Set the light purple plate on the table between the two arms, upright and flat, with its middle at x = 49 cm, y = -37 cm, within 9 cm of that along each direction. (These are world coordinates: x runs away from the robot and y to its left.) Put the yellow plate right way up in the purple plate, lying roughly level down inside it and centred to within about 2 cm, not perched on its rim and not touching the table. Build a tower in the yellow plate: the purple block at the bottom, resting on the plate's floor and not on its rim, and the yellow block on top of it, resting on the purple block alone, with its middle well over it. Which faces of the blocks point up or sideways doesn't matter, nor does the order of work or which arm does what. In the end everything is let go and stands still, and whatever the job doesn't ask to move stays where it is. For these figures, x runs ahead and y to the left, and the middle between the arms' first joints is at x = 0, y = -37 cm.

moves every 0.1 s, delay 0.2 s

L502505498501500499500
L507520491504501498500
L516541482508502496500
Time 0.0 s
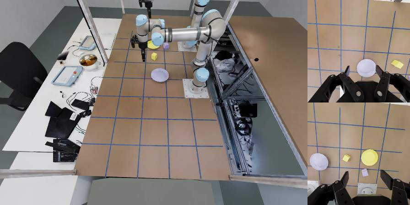C560 R495668601505600502490499600087 L484685468500600499494501600087

L527565472513504494500
L540586465518505493500
L553602463523505493500
L566611466527505495500
L554586476522503497500
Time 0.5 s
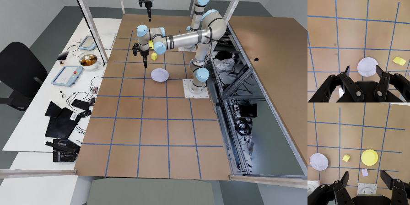C560 R495668601505600502490499600087 L489699462505600508497492600087

L560584483524502500500
L563580492525501503500
L567578499526500506500
L565572505525499508500
L557559510521499509500
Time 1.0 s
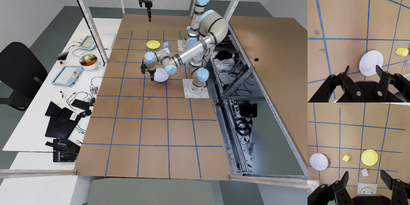C560 R495668601505600502490499600087 L507727454509594533500467594087

L543543510516498508500
L528527508510499506500
L516515505506499504500
L508507503503499502500
L503503501
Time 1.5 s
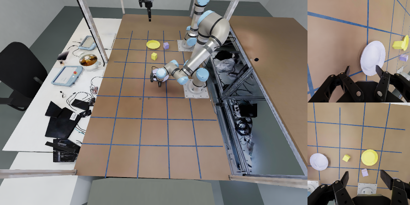C560 R495668601505600502490499600087 L523744456503586551502449586087

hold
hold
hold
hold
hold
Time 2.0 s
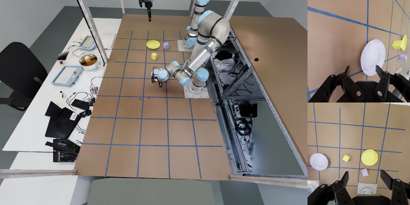C560 R495668601505600502490499600087 L525746457501585553502447585087

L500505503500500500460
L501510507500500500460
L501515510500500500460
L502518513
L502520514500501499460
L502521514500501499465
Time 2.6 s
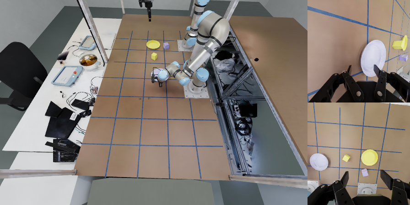C560 R495668601505600502490499600087 L524747458501585553502447585069

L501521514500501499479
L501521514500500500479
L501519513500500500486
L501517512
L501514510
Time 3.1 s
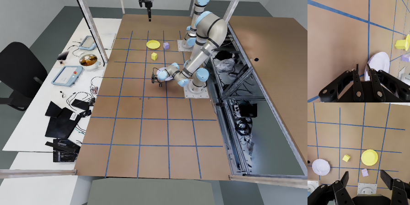C560 R495668601505600502490499600087 L525753461501585553502447585028

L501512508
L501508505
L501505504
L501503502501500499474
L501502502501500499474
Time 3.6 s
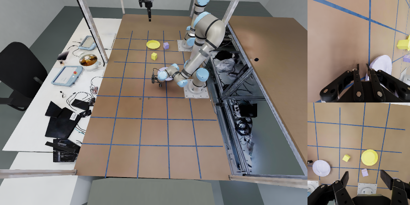C560 R495668601505600502490499600087 L525757464501585553502447585026

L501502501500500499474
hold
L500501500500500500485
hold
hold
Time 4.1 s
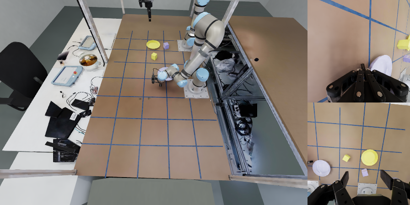C560 R495668601505600502490499600087 L525758464501585553502447585001

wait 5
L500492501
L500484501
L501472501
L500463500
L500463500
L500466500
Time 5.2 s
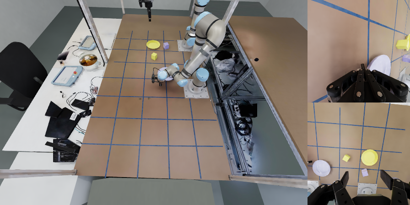C560 R495668601505600502490499600087 L525755464501585553502447585001

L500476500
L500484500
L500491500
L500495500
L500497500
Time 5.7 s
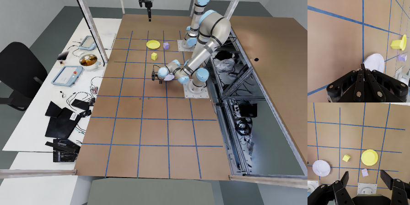C560 R495668601505600502490499600087 L525746464501585553502447585001

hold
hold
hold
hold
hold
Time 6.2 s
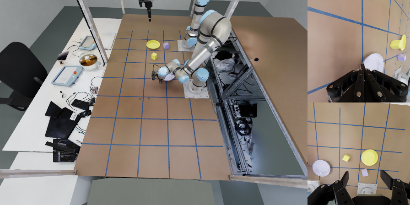C560 R495668601505600502490499600087 L525745464501585553502447585001

hold
L506501499500500500514
L512501498500500500514
L518501497500500500514
L522501497500500499514
L523501497500500499505
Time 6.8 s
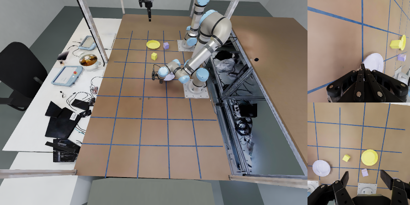C560 R495668601505600502490499600087 L526745464501585553502447585005

L520501497
L519501497500500500521
L517501498500500500521
L517501498500500500521
L516501498500500500521
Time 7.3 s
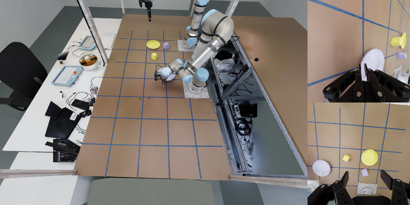C560 R495668601505600502490499600087 L532745463501585553502447585015

L515501498500500500510
L514502498
L513502498
L512501498
L510501499
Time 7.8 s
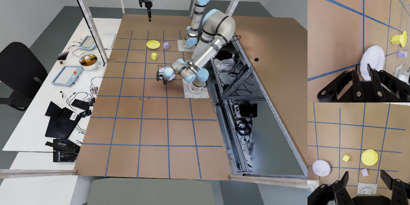C560 R495668601505600502490499600087 L536745462501585553502447585036

L509501499
L509501499
L508501499
L507501499
L507501499
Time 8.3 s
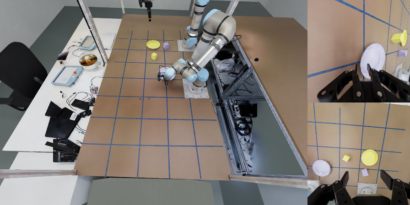C560 R495668601505600502490499600087 L539745462501585553502447585035

L506501499
L506501500
L506501500
L505501500
L505501500
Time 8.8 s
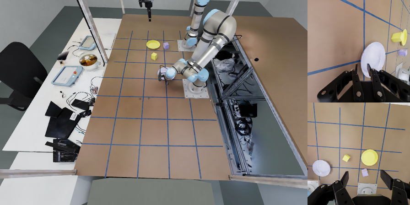C560 R495668601505600502490499600087 L541745461501585553502447585035

L505501500
L505501499
L505501499
L505501499
L505501500
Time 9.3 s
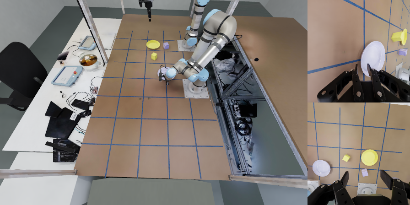C560 R495668601505600502490499600087 L542745461501585553502447585035

L504501500
L503501500
L503501500
L502501500
hold
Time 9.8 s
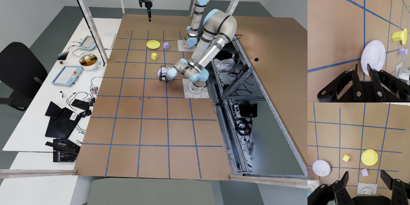C560 R495668601505600502490499600087 L543745461501585553502447585035

hold
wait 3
L500504503500500500491
L500508506500500500491
L500512509500500500491
L500515511
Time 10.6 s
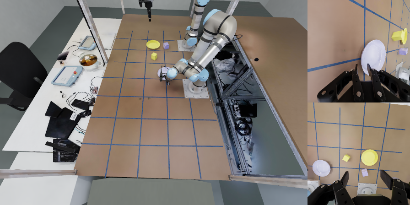C560 R495668601505600502490499600087 L543746461501585553502447585035

L501516513
L501517513
L501517513
L500517513
L500517512
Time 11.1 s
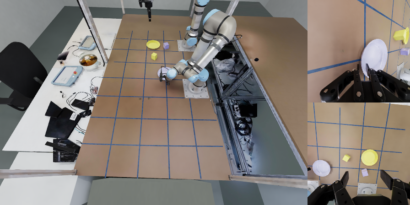C560 R495668601505600502490499600087 L544750464501585553502447585026

L500516511
L500515510
L500513509
L500511508
L499509506
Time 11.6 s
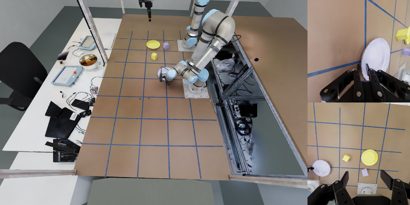C560 R495668601505600502490499600087 L544755467501585553502447585026

L499506504
L499503503
L499502502500500500474
L500501501500500500474
L500500501500500500474
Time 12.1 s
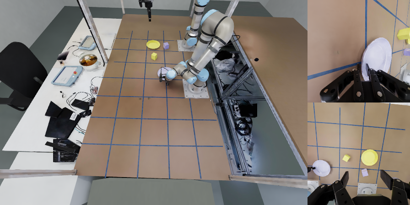C560 R495668601505600502490499600087 L544757469501585553502447585026

hold
L500500501500500500485
L500500500500500500495
L500500500500500500495
L500500500500500500495
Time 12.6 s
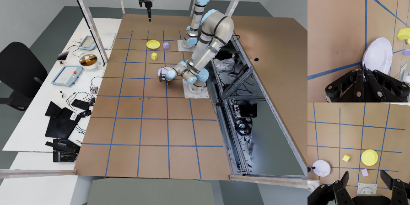C560 R495668601505600502490499600087 L544758469501585553502447585006

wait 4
L500492500
L500485500
L500473500
L499463499
L499463499
L499466499
L499475500
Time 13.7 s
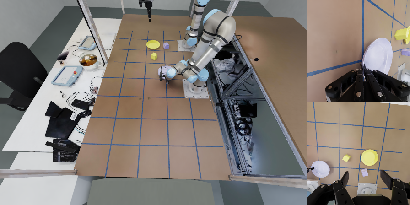C560 R495668601505600502490499600087 L544752469501585553502447585005

L500484500
L500491500
L500495500
L499497500
L499498499
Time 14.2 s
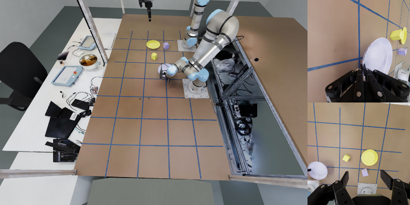C560 R495668601505600502490499600087 L544746469501585553502447585005

hold
hold
L494499500
L478497502
L454495506498500500495
L426495516
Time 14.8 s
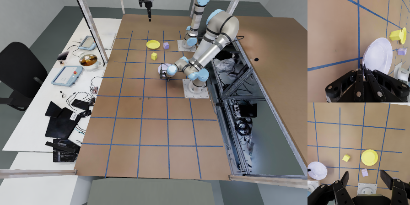C560 R495668601505600502490499600087 L543745469501585553502447585005

L402499532
L385507552
L407509547
L407517563
L414523574
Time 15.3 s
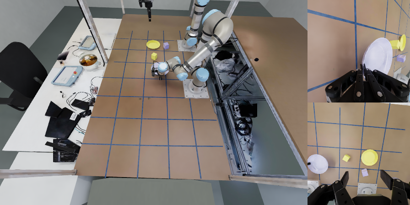C560 R495668601505600502490499600087 L521743475501586551502449586005

L422526580
L438525572
L459519553
L476513534
L488508518
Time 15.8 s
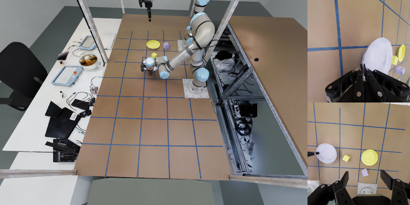C560 R495668601505600502490499600087 L497749495501586551502449586005

L494505509
L498503504
L499502502
L500502501
hold
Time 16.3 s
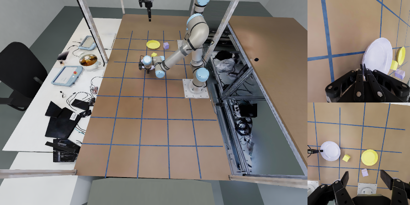C560 R495668601505600502490499600087 L492751502501586551502449586005

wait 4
L501504499
L501509499
L500512499
L500514500
L500513500
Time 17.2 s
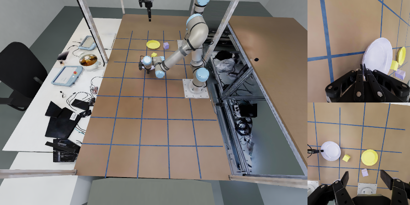C560 R495668601505600502490499600087 L492752502501586551502449586005

L500512500
L500509500
L500508500
L499505500500500500521
L499503500500500500521
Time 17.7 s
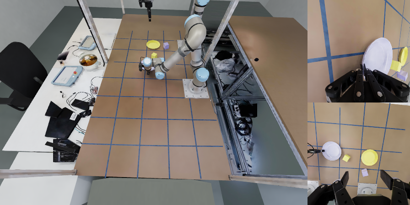C560 R495668601505600502490499600087 L492756502501586551502449586005

L500502500500500500521
L500501500500500500521
L500500500500500500513
hold
hold
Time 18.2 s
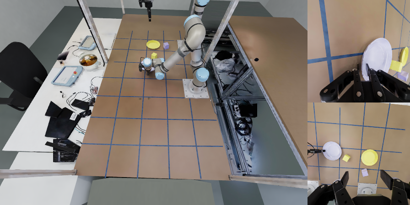C560 R495668601505600502490499600087 L492757502501586551502449586026

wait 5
L500490496
L500480492
L505463482498500500500
L509447474495500500500
L524441465490500501511
L538438458486500501511
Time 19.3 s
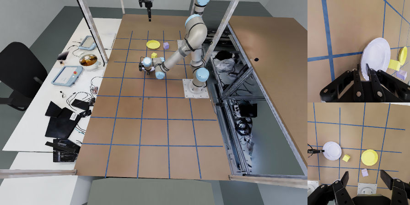C560 R495668601505600502490499600087 L493753500502586551502449586026

L549438454483500501524
L542453463486500500524
L546454462485500500517
L549453461484500500526
L554449457482500501517
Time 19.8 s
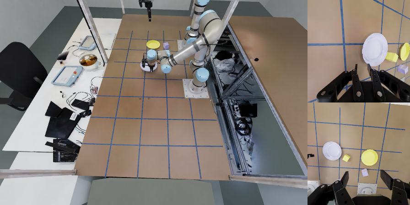C560 R495668601505600502490499600087 L503736489501592540502460592041

L559445454480500501525
L547457463484500501525
L548456462484500501517
L550455461483500500525
L554450457482500500517
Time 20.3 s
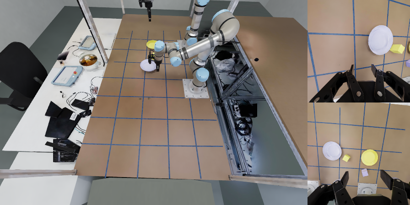C560 R495668601505600502490499600087 L518721477501597523502477597067

L554450458482500500513
L551452460483500501513
L537464471488500501500
L524476480492500501500
L513486489495500500500
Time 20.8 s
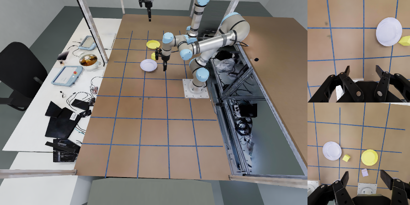C560 R495668601505600502490499600087 L533708465501600506502494600088

L506493494
L502496497
L501498498
hold
hold
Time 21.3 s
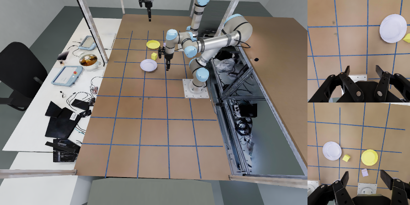C560 R495668601505600502490499600087 L538703461501600500502500600088

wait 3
R499505503499500499500
R495520513496500496500
R491543528492499492500
R488569546486499488500
R488593563479499486500
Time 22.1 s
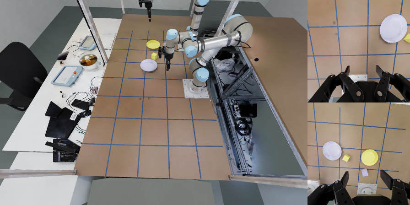C560 R495669602506600501490500600087 L538703461500600500502500600088

R493612578472500485500
R496591564476501489500
R504598570472503491500
R512603575468505494500
R512582560473505496500
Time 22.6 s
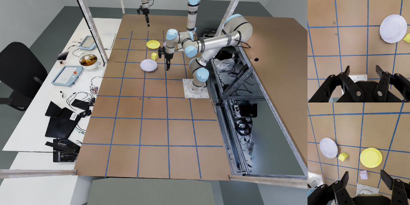C560 R492695620520596481491521597087 L538703461500600500502500600088

R519588565469507499500
R525588565467510503500
R531590567464513507500
R534586565464515511500
R534575557468516513500
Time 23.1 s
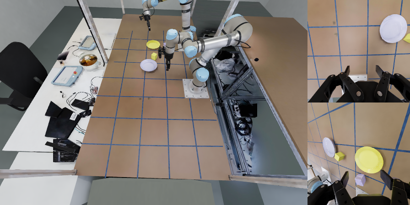C560 R496722639521585451498551586087 L538703461500600500502500600088

R531560546473515513500
R524543533481513511500
R516527521488509508500
R509516512493506505500
R505508506496503503500
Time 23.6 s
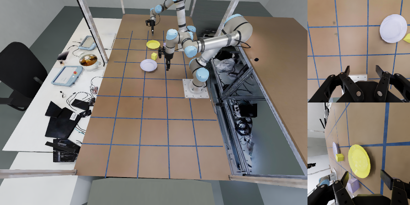C560 R505743655503566425502575567087 L538703461500600500502500600088

R502504503
R501502501
hold
hold
hold
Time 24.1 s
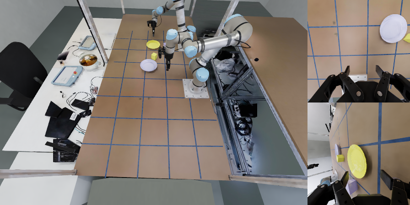C560 R507746657498563422501578563087 L538703461501600500502500600088

hold
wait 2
R500505498500500499460
R499510495500500499460
R499515492501500500460
R499518490
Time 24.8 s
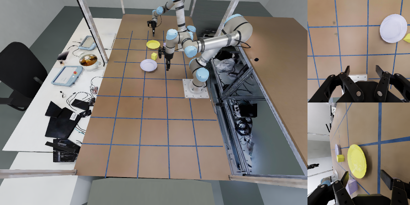C560 R507746657498563422501578563087 L538703461501600500502500600088

R499519488500500500460
R499519487500500500460
R499519486500500500470
R499519485500500500470
R499517484500500500475
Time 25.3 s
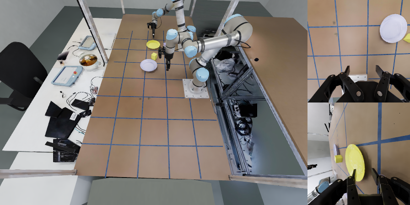C560 R507751655498563422502578563045 L538703461501600500502500600088

R499515483500500500487
R499512483
R499509484
R500506486
R500504488
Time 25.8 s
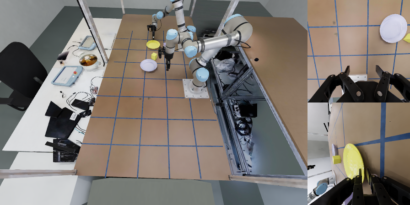C560 R507756650498563422502578563017 L538703461501600500502500600088

R500502492
R500501495
R499500497500500500482
R499499498500500500482
R499499499500500500482
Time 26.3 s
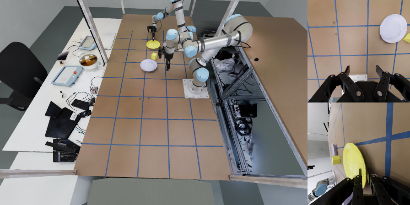C560 R507758647498563422502578563017 L538703461501600500502500600088

hold
R500499500501500500490
R500500500501500500495
R500500500500500500495
R500500500500499500495
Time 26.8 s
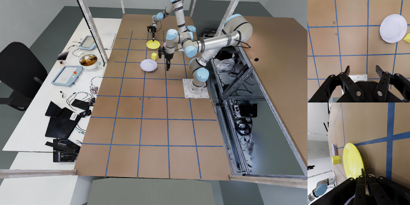C560 R506758646498563422502578563004 L538703461501600500502500600088

hold
hold
hold
hold
R500492500
R500484500
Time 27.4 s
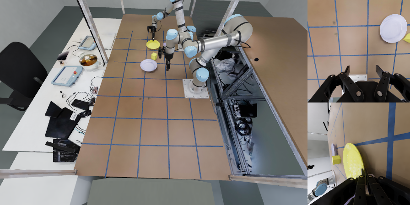C560 R506757646498563422501578563004 L538703461501600500502500600088

R500466500
R500451501
R500434501
R500422501
R500421501
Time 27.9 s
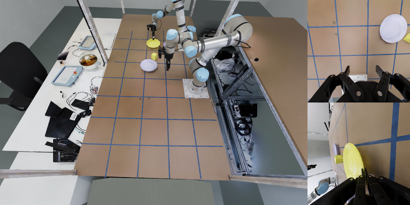C560 R506751646499563422501578563004 L538703461501600500502500600088

R500424500
R500437500
R501450500
R501467500
R501480501
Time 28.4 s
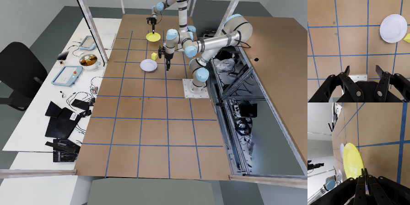C560 R506729646499563422501578563004 L538703461501600500502500600088

R500489501
R500494501
R500497501
R500498501
hold
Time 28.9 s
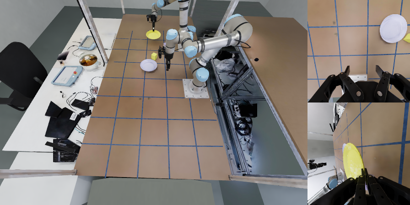C560 R506723646499563422501578563004 L538703461501600500502500600088

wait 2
R496503495
R486508481502499500495
R471515459503497499495
R456523429505494499495
R445529398505492499495
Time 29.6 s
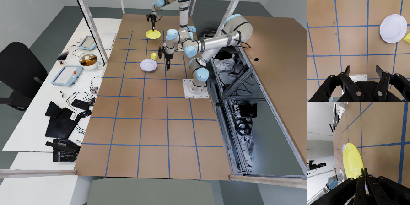C560 R505723646498563423501577563004 L538703461501600500502500600088

R455524411504493499495
R454526387504491500495
R458526364503490501495
R468521386502492501495
R475521363501490501495
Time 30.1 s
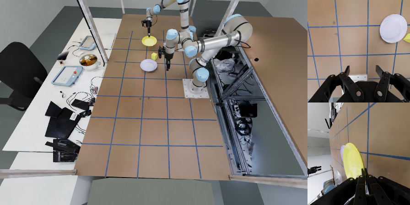C560 R491730621504567426497574567004 L538703461500600500502500600088

R485515397500493501495
R493515376499491501495
R503514362498490501495
R505511386499492500495
R514510381498492500495
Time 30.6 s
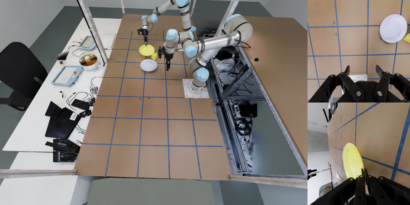C560 R483735585510568427490573567004 L538703461500600500502500600088

R519509392498492500495
R519507410498494500495
R515505436498495500495
R511504460499497500495
R507503479
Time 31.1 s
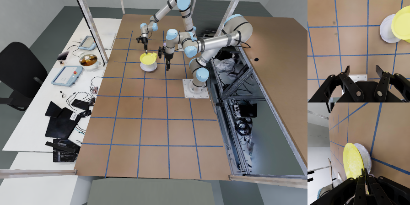C560 R486738551515567427485574565004 L538703461500600500502500600088

R504502489
R502502494
R502502497
R501502498
hold
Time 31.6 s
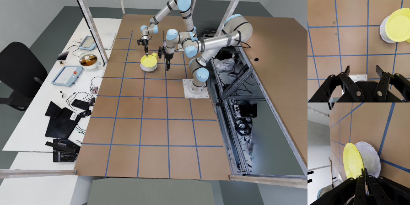C560 R488738544517567427483575564004 L538703461500600500502500600088

hold
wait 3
R499505501
R499510501
R499516501
R499520501
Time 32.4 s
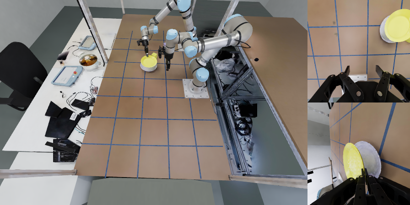C560 R488739543517566427483575564004 L538703461500600500502500600088

R499522502
R499523502
R499521502
R499520501
R499518501
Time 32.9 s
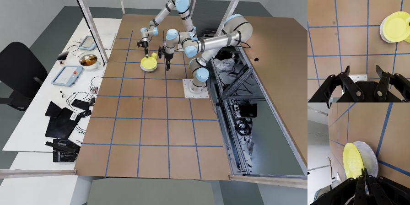C560 R488745544517566427483575564004 L538703461500600500502500600088

R499516501
R499513501
R500510501
R500507501499500500514
R500504501499500500506
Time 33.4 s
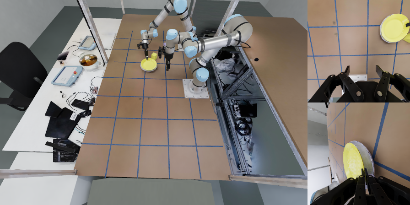C560 R488750544517566427483575564004 L538703461500600500502500600088

R500502501499500500506
R500501501500500500506
hold
hold
hold
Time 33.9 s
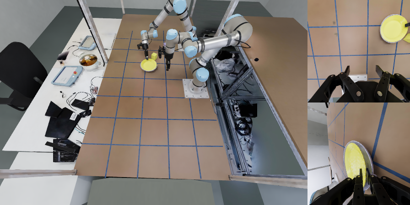C560 R488751544517566427483575564012 L538703461500600500502500600088

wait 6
R499497502
R498495504
R498492508
R497490510
R496483514
R495478517
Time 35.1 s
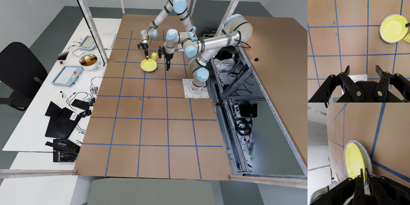C560 R488751545517566427484575564010 L538703461500600500502500600088

R495467516500500500540
R496458513500500500540
R497464509500500500540
R498473505500500500540
R498484503500500500540
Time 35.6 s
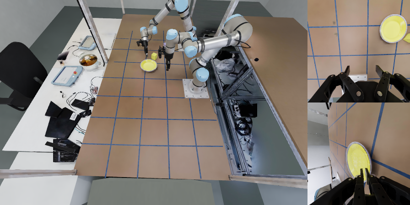C560 R487743549517566427484575564015 L538703461500600500502500600088

R499491501500500500540
R499495501499500501537
R499497500499500501537
R499498500499500501532
R500499500500500500520
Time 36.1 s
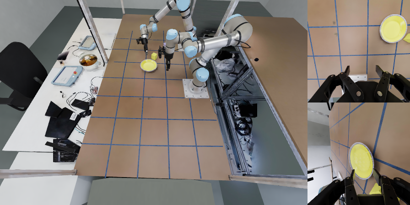C560 R486738550517566427484575564061 L538703461500600500502500600088

R500500500500500500506
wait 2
R504500505502500501500
R513497519506499503500
R528493541512499506500
R546490566519498510500
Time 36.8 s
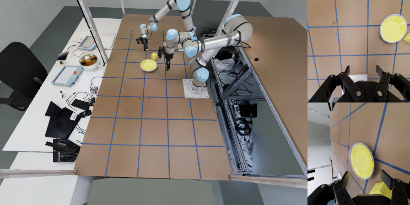C560 R486738551517566427483575564087 L538703461500600500502500600088

R566489589526497513500
R585492607533497515500
R571495587527498512500
R583501594531498511500
R592507597534499510500
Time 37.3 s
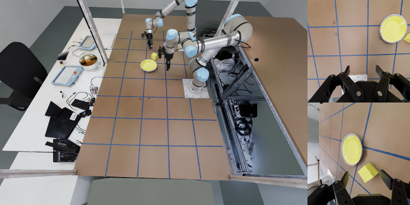C560 R501735571511581443475558578087 L538703461500600500502500600088

R575507577527499507500
R585512581530499506500
R588517579531500505500
R590521577531500504500
R584522569529501503500
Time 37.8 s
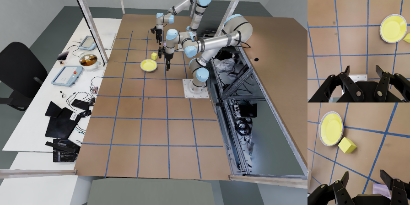C560 R526736597503596471470529591087 L538703461500600500502500600088

R566519553523501501500
R545513535516501501500
R526508521509500500500
R514504511505500500500
R506502506
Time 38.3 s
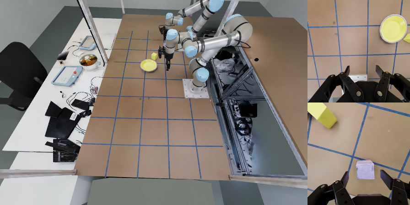C560 R548741615500600497470503595087 L538703461500600500502500600088

R503501503
hold
hold
hold
hold
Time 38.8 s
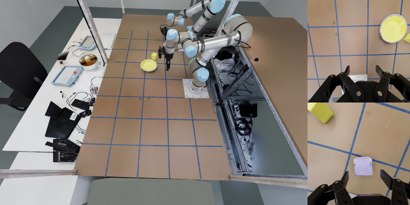C560 R551742617500600500470500595087 L538703461500600500502500600088

hold
R499505499
R498510499
R498516499500499500500
R497519498
R498521498
R499522499
R499522499
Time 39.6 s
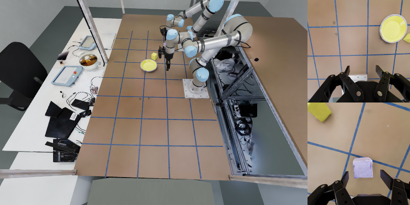C560 R550745617500600500469500595087 L538703461500600500502500600088

R500522499
R500520499
R500518499
R500515499
R501512499
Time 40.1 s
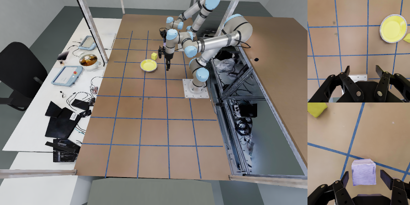C560 R550752617500600500469500595087 L538703461500600500502500600088

R501508499500499500460
R501505500500499500460
R500503500500499500460
hold
R500501500500500500460
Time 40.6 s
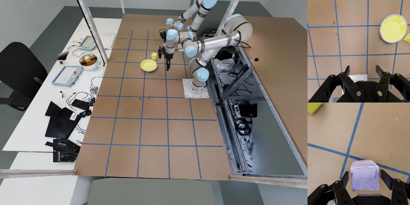C560 R550755617500600500468500595083 L538703461500600500502500600088

R500501500500500500460
R501498499500500500460
R500498500500500500460
R500498500
hold
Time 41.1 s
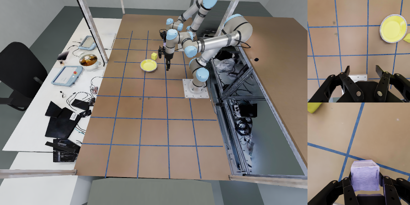C560 R550755617500600500468500595062 L538703461500600500502500600088

hold
hold
R500492500
R500486500
R500472500
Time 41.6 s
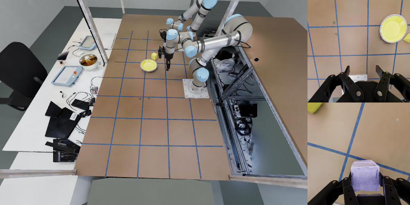C560 R550754617500600500468500595062 L538703461500600500502500600088

R500461500
R500455500
R500451500
R500458499
R501464499
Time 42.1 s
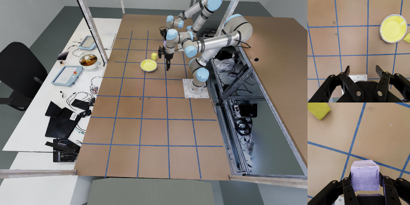C560 R550746617500600500468500595062 L538703461500600500502500600088

R501476499
R501485500
R500492500
R500497500
hold
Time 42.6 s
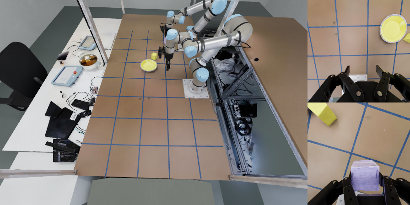C560 R550736617500600500468500595062 L538703461500600500502500600088

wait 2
R497499499
R489495496500502500490
R477489491500503500490
R461483483500505500490
R445479473500507500490
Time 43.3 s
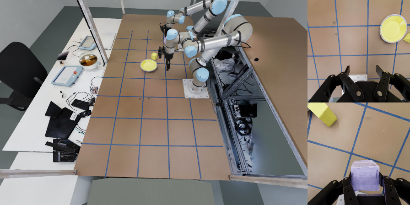C560 R549735617500600500468500595062 L538703461500600500502500600088

R429478461500509500490
R416480445500510500490
R407485428500511500490
R402493408500512500490
R424498423500510500490
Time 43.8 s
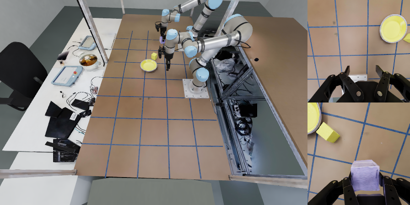C560 R532729608500600500476500597062 L538703461500600500502500600088

R427506408500510500490
R432515394500511500490
R448514413500508500490
R451522397500509500490
R457529386500509500490
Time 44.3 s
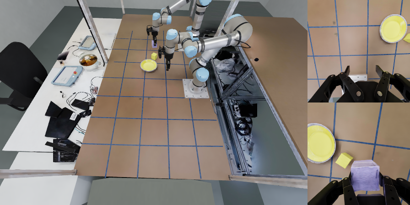C560 R507728583500600500487500599062 L538703461501600500502500600088

R469525407500507500490
R474531397500508500490
R482535395500508500490
R488538394500508500490
R493536403500507500490
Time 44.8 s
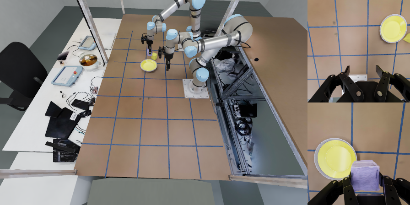C560 R495735553500600500495500600062 L538703461501600500502500600088

R498530424500505500490
R500521449500503500490
R501513469
R501507484
R501504492
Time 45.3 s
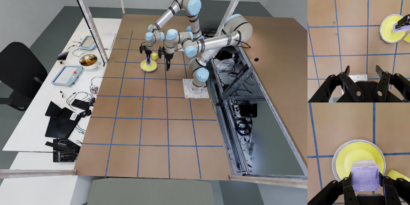C560 R492745528500600500502500600062 L538703461501600500502500600088

R501502496
R501502497
R501501498
hold
hold
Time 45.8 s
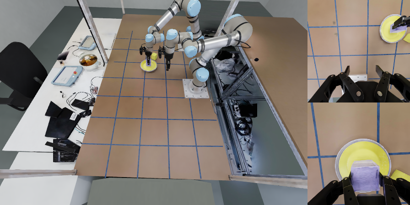C560 R492746525500600500502500600062 L538703461501600500502500600088

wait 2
R500505500
R499510500
R500514500
R500516500
R500516500
R500514500
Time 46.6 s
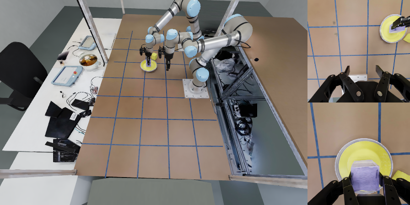C560 R492748525500600500502500600062 L538703461501600500502500600088

R501512500
R501509500
R501507500500500500525
R501504500500500500525
R501503500500500500525
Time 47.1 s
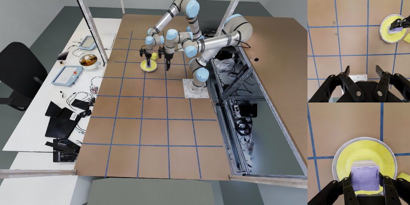C560 R492751524500600500502500600062 L538703461501600500502500600088

R501502501500500500525
R501501501500500500525
R501501501500500500511
hold
hold
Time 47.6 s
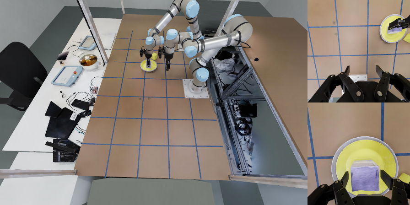C560 R492752524500600500502500600087 L538703461500600500502500600088

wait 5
R499492500
R499486500
R499473500
R499463500
R499458500
R500455500
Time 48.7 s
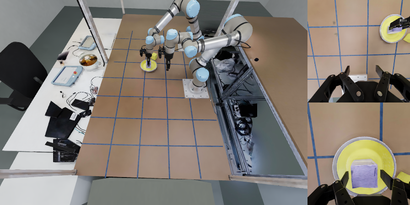C560 R492749525500600500502500600087 L538703461500600500502500600088

R500466500
R500476500
R500487500
R500493500
R499497500
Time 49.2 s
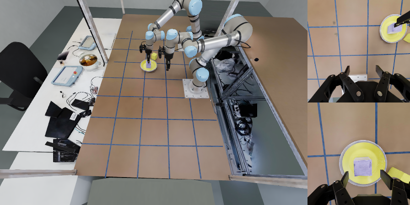C560 R492738525500600500502500600087 L538703461500600500502500600088

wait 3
R500500501
R501501504500497500500
R502501509500494500500
R504502515500489500500
R506502522500484500500
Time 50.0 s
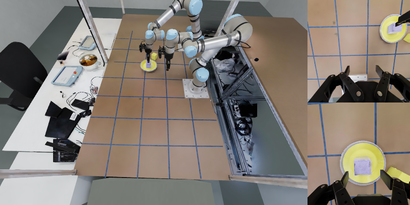C560 R492737525500600500501500600087 L538703461500600500502500600088

R507503528500479499500
R509503533500475499500
R512504537500472499500
R514505540500469500500
R516505543500467500500
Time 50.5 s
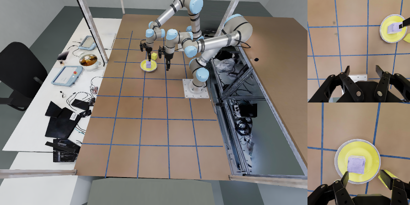C560 R493738532500600500484500599087 L538703461500600500502500600088

R518506544500466500500
R520506545500465500500
R522507545500464500500
R523507544500465500500
R524507542500466500500
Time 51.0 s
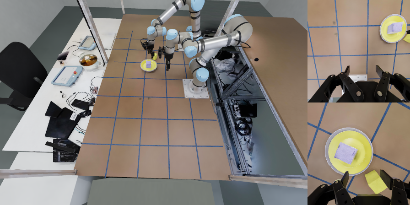C560 R498739544500600500452500588087 L538703461500600500502500600088

R524507539500468500500
R523507535500470500500
R522507531500473500500
R519506526500477500500
R516505521500481500500
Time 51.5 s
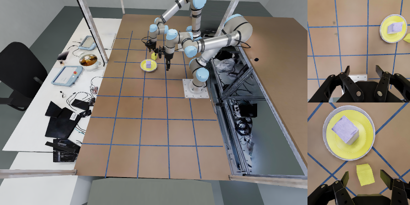C560 R505741557500600500425500566087 L538703461500600500502500600088

R512504515500486500500
R508503510500491500500
R505502506500495500500
R503501503
R502501502
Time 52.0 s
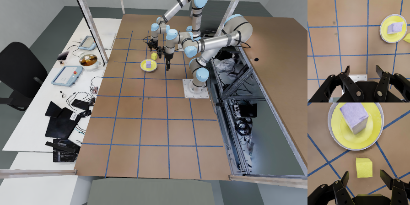C560 R509742562500600500414500551087 L538703461500600500502500600088

hold
hold
hold
hold
R499505500
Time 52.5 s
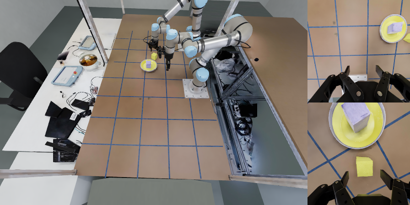C560 R510742563500600500413500550087 L538703461500600500502500600088

R498510501
R498515501
R498520502
R498522501
R499523501
R499523501
R499523500
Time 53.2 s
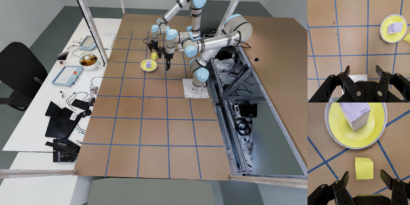C560 R509746564499600500413499550087 L538703461500600500502500600088

R500521500
R500519500
R500516500
R500513500
R500509500500500499460
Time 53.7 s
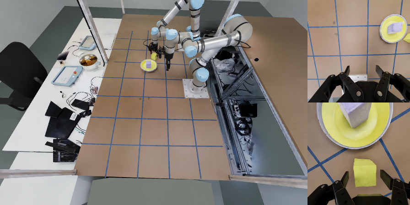C560 R509752564499600500413499550087 L538703461500600500502500600088

R500506500500500499460
R500504500500500499460
R500502500
R500501500500500500460
R500500500500500500460
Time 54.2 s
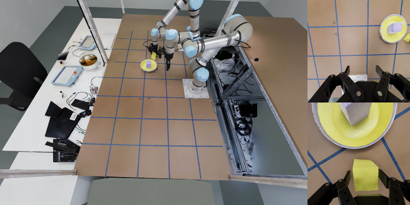C560 R509755564500600500413500550070 L538703461500600500502500600088

R500500500500500500460
R500500500500500500460
R500500500500500500460
hold
hold
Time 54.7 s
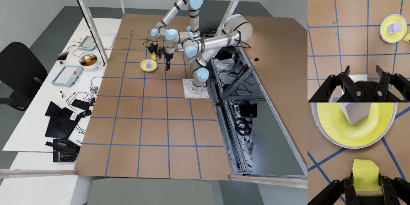C560 R509755564500600500413500550056 L538703461500600500502500600088

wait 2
R500492500
R500485500
R500469500
R499455500
R500447500
R500443500
R500450500
R500457500
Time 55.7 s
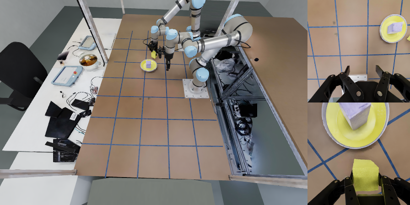C560 R509746564500600500413500550056 L538703461500600500502500600088

R500470500
R500481500
R500489500
R500494500
R500496500
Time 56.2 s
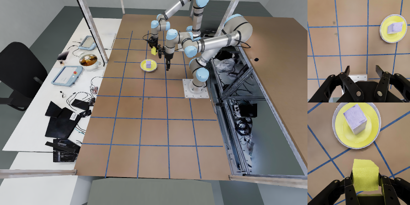C560 R509735564500600500413500550056 L538703461500600500502500600088

R500497500
R500498500
hold
hold
R499500499
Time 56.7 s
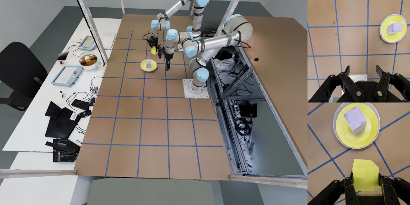C560 R509734564500600500413500550056 L538703461500600500502500600088

R497500496500503500490
R494499492500507500490
R491499487500512500490
R488499481500516500490
R485498475500520500490
R483498470500524500490
R481497466500528500490
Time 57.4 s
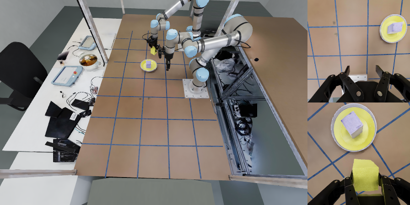C560 R507733561500600500418500557056 L538703461500600500502500600088

R480497462500531500490
R479498459500533500490
R479498456500535500490
R480499454500535499490
R481499453500536499490
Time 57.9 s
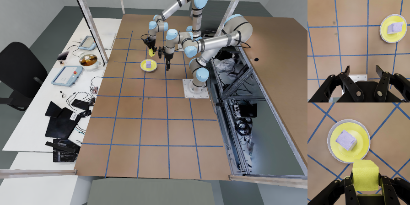C560 R501732551499600500438499578056 L538703461500600500502500600088

R483500453500535499490
R485500454500534500490
R488501456500532500490
R490501459500530500490
R492501463500527500490
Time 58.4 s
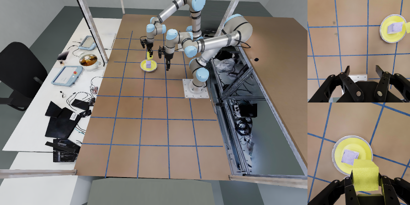C560 R495731537500600500470500595056 L538703461500600500502500600088

R494502468500523500490
R495502474500518500490
R497502481500513499490
R498502487500509499490
R500502493500505499490
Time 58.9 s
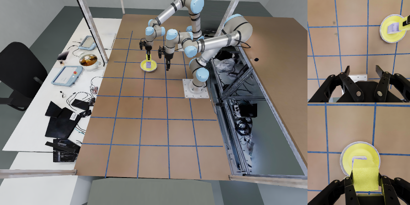C560 R492731527500600500496500600056 L538703461500600500502500600088

R500502496
R501502498
R501502498
R501502499
hold
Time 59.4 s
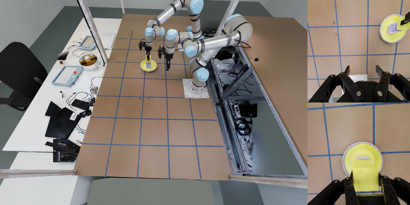C560 R492731525500600500502500600056 L538703461500600500502500600088

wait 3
R500504500
R501509501
R501512501
R501514501
R501513501
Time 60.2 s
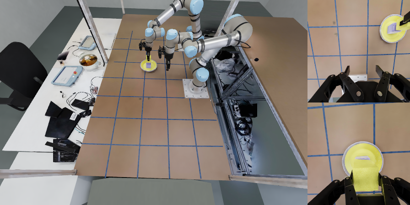C560 R492732524500600500502500600056 L538703461500600500502500600088

R500512500
R500510500
R500508500
R500505500500500500531
R500503500500500500531
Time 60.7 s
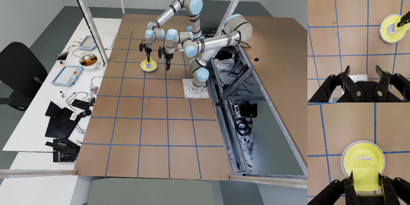C560 R492736525500600500502500600056 L538703461500600500502500600088

R500502500500500500531
R500501501500500500531
R500501501500500500530
R500501501500500500515
R500500500
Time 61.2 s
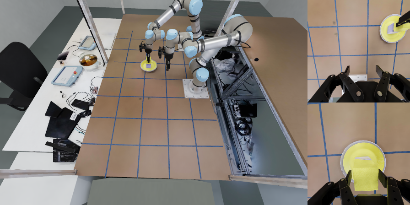C560 R492737524500600500502500600080 L538703461500600500502500600088

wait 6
R500491500
R500482500
R500465500
R500449500
R500437500
R500429500
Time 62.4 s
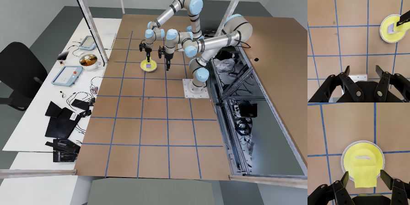C560 R492734525501600500502500600087 L538703461500600500502500600088

R500433500
R500440500
R500457500
R500472500
R500484500
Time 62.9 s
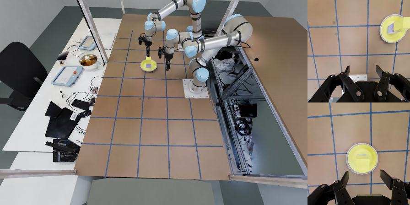C560 R492715524501600500502500600087 L538703461500600500502500600088

R500491500
R500496500
hold
hold
R500503500
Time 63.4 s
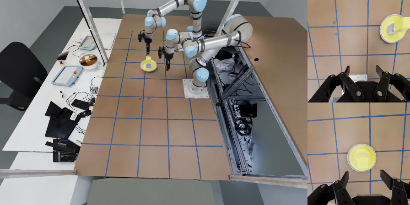C560 R492709525501600500502500600087 L538703461500600500502500600088

R500503500
R501503500
R501503501
R501502501
hold
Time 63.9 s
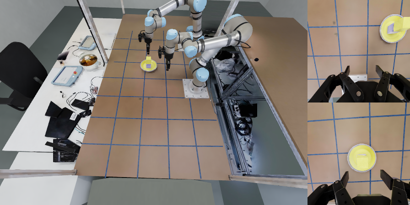C560 R492709524500600500502500600087 L538703461500600500502500600088

hold
hold
hold
hold
hold
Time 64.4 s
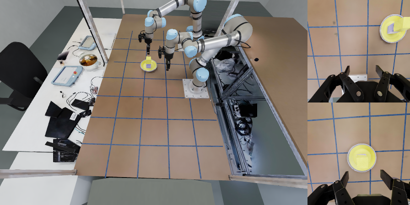C560 R492710525500600500502500600087 L538703461500600500502500600088

hold
hold
hold
hold
hold
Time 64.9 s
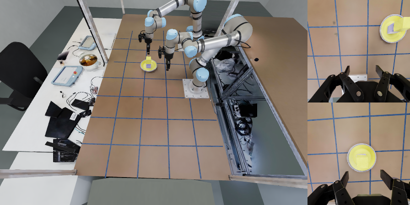C560 R493710525501600500502500600087 L538703461500600500502500600088

hold
hold
hold
hold
hold
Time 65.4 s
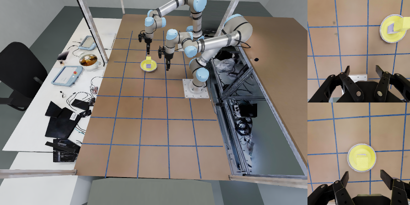C560 R492709525500600500502500600087 L538703461500600500502500600088

done
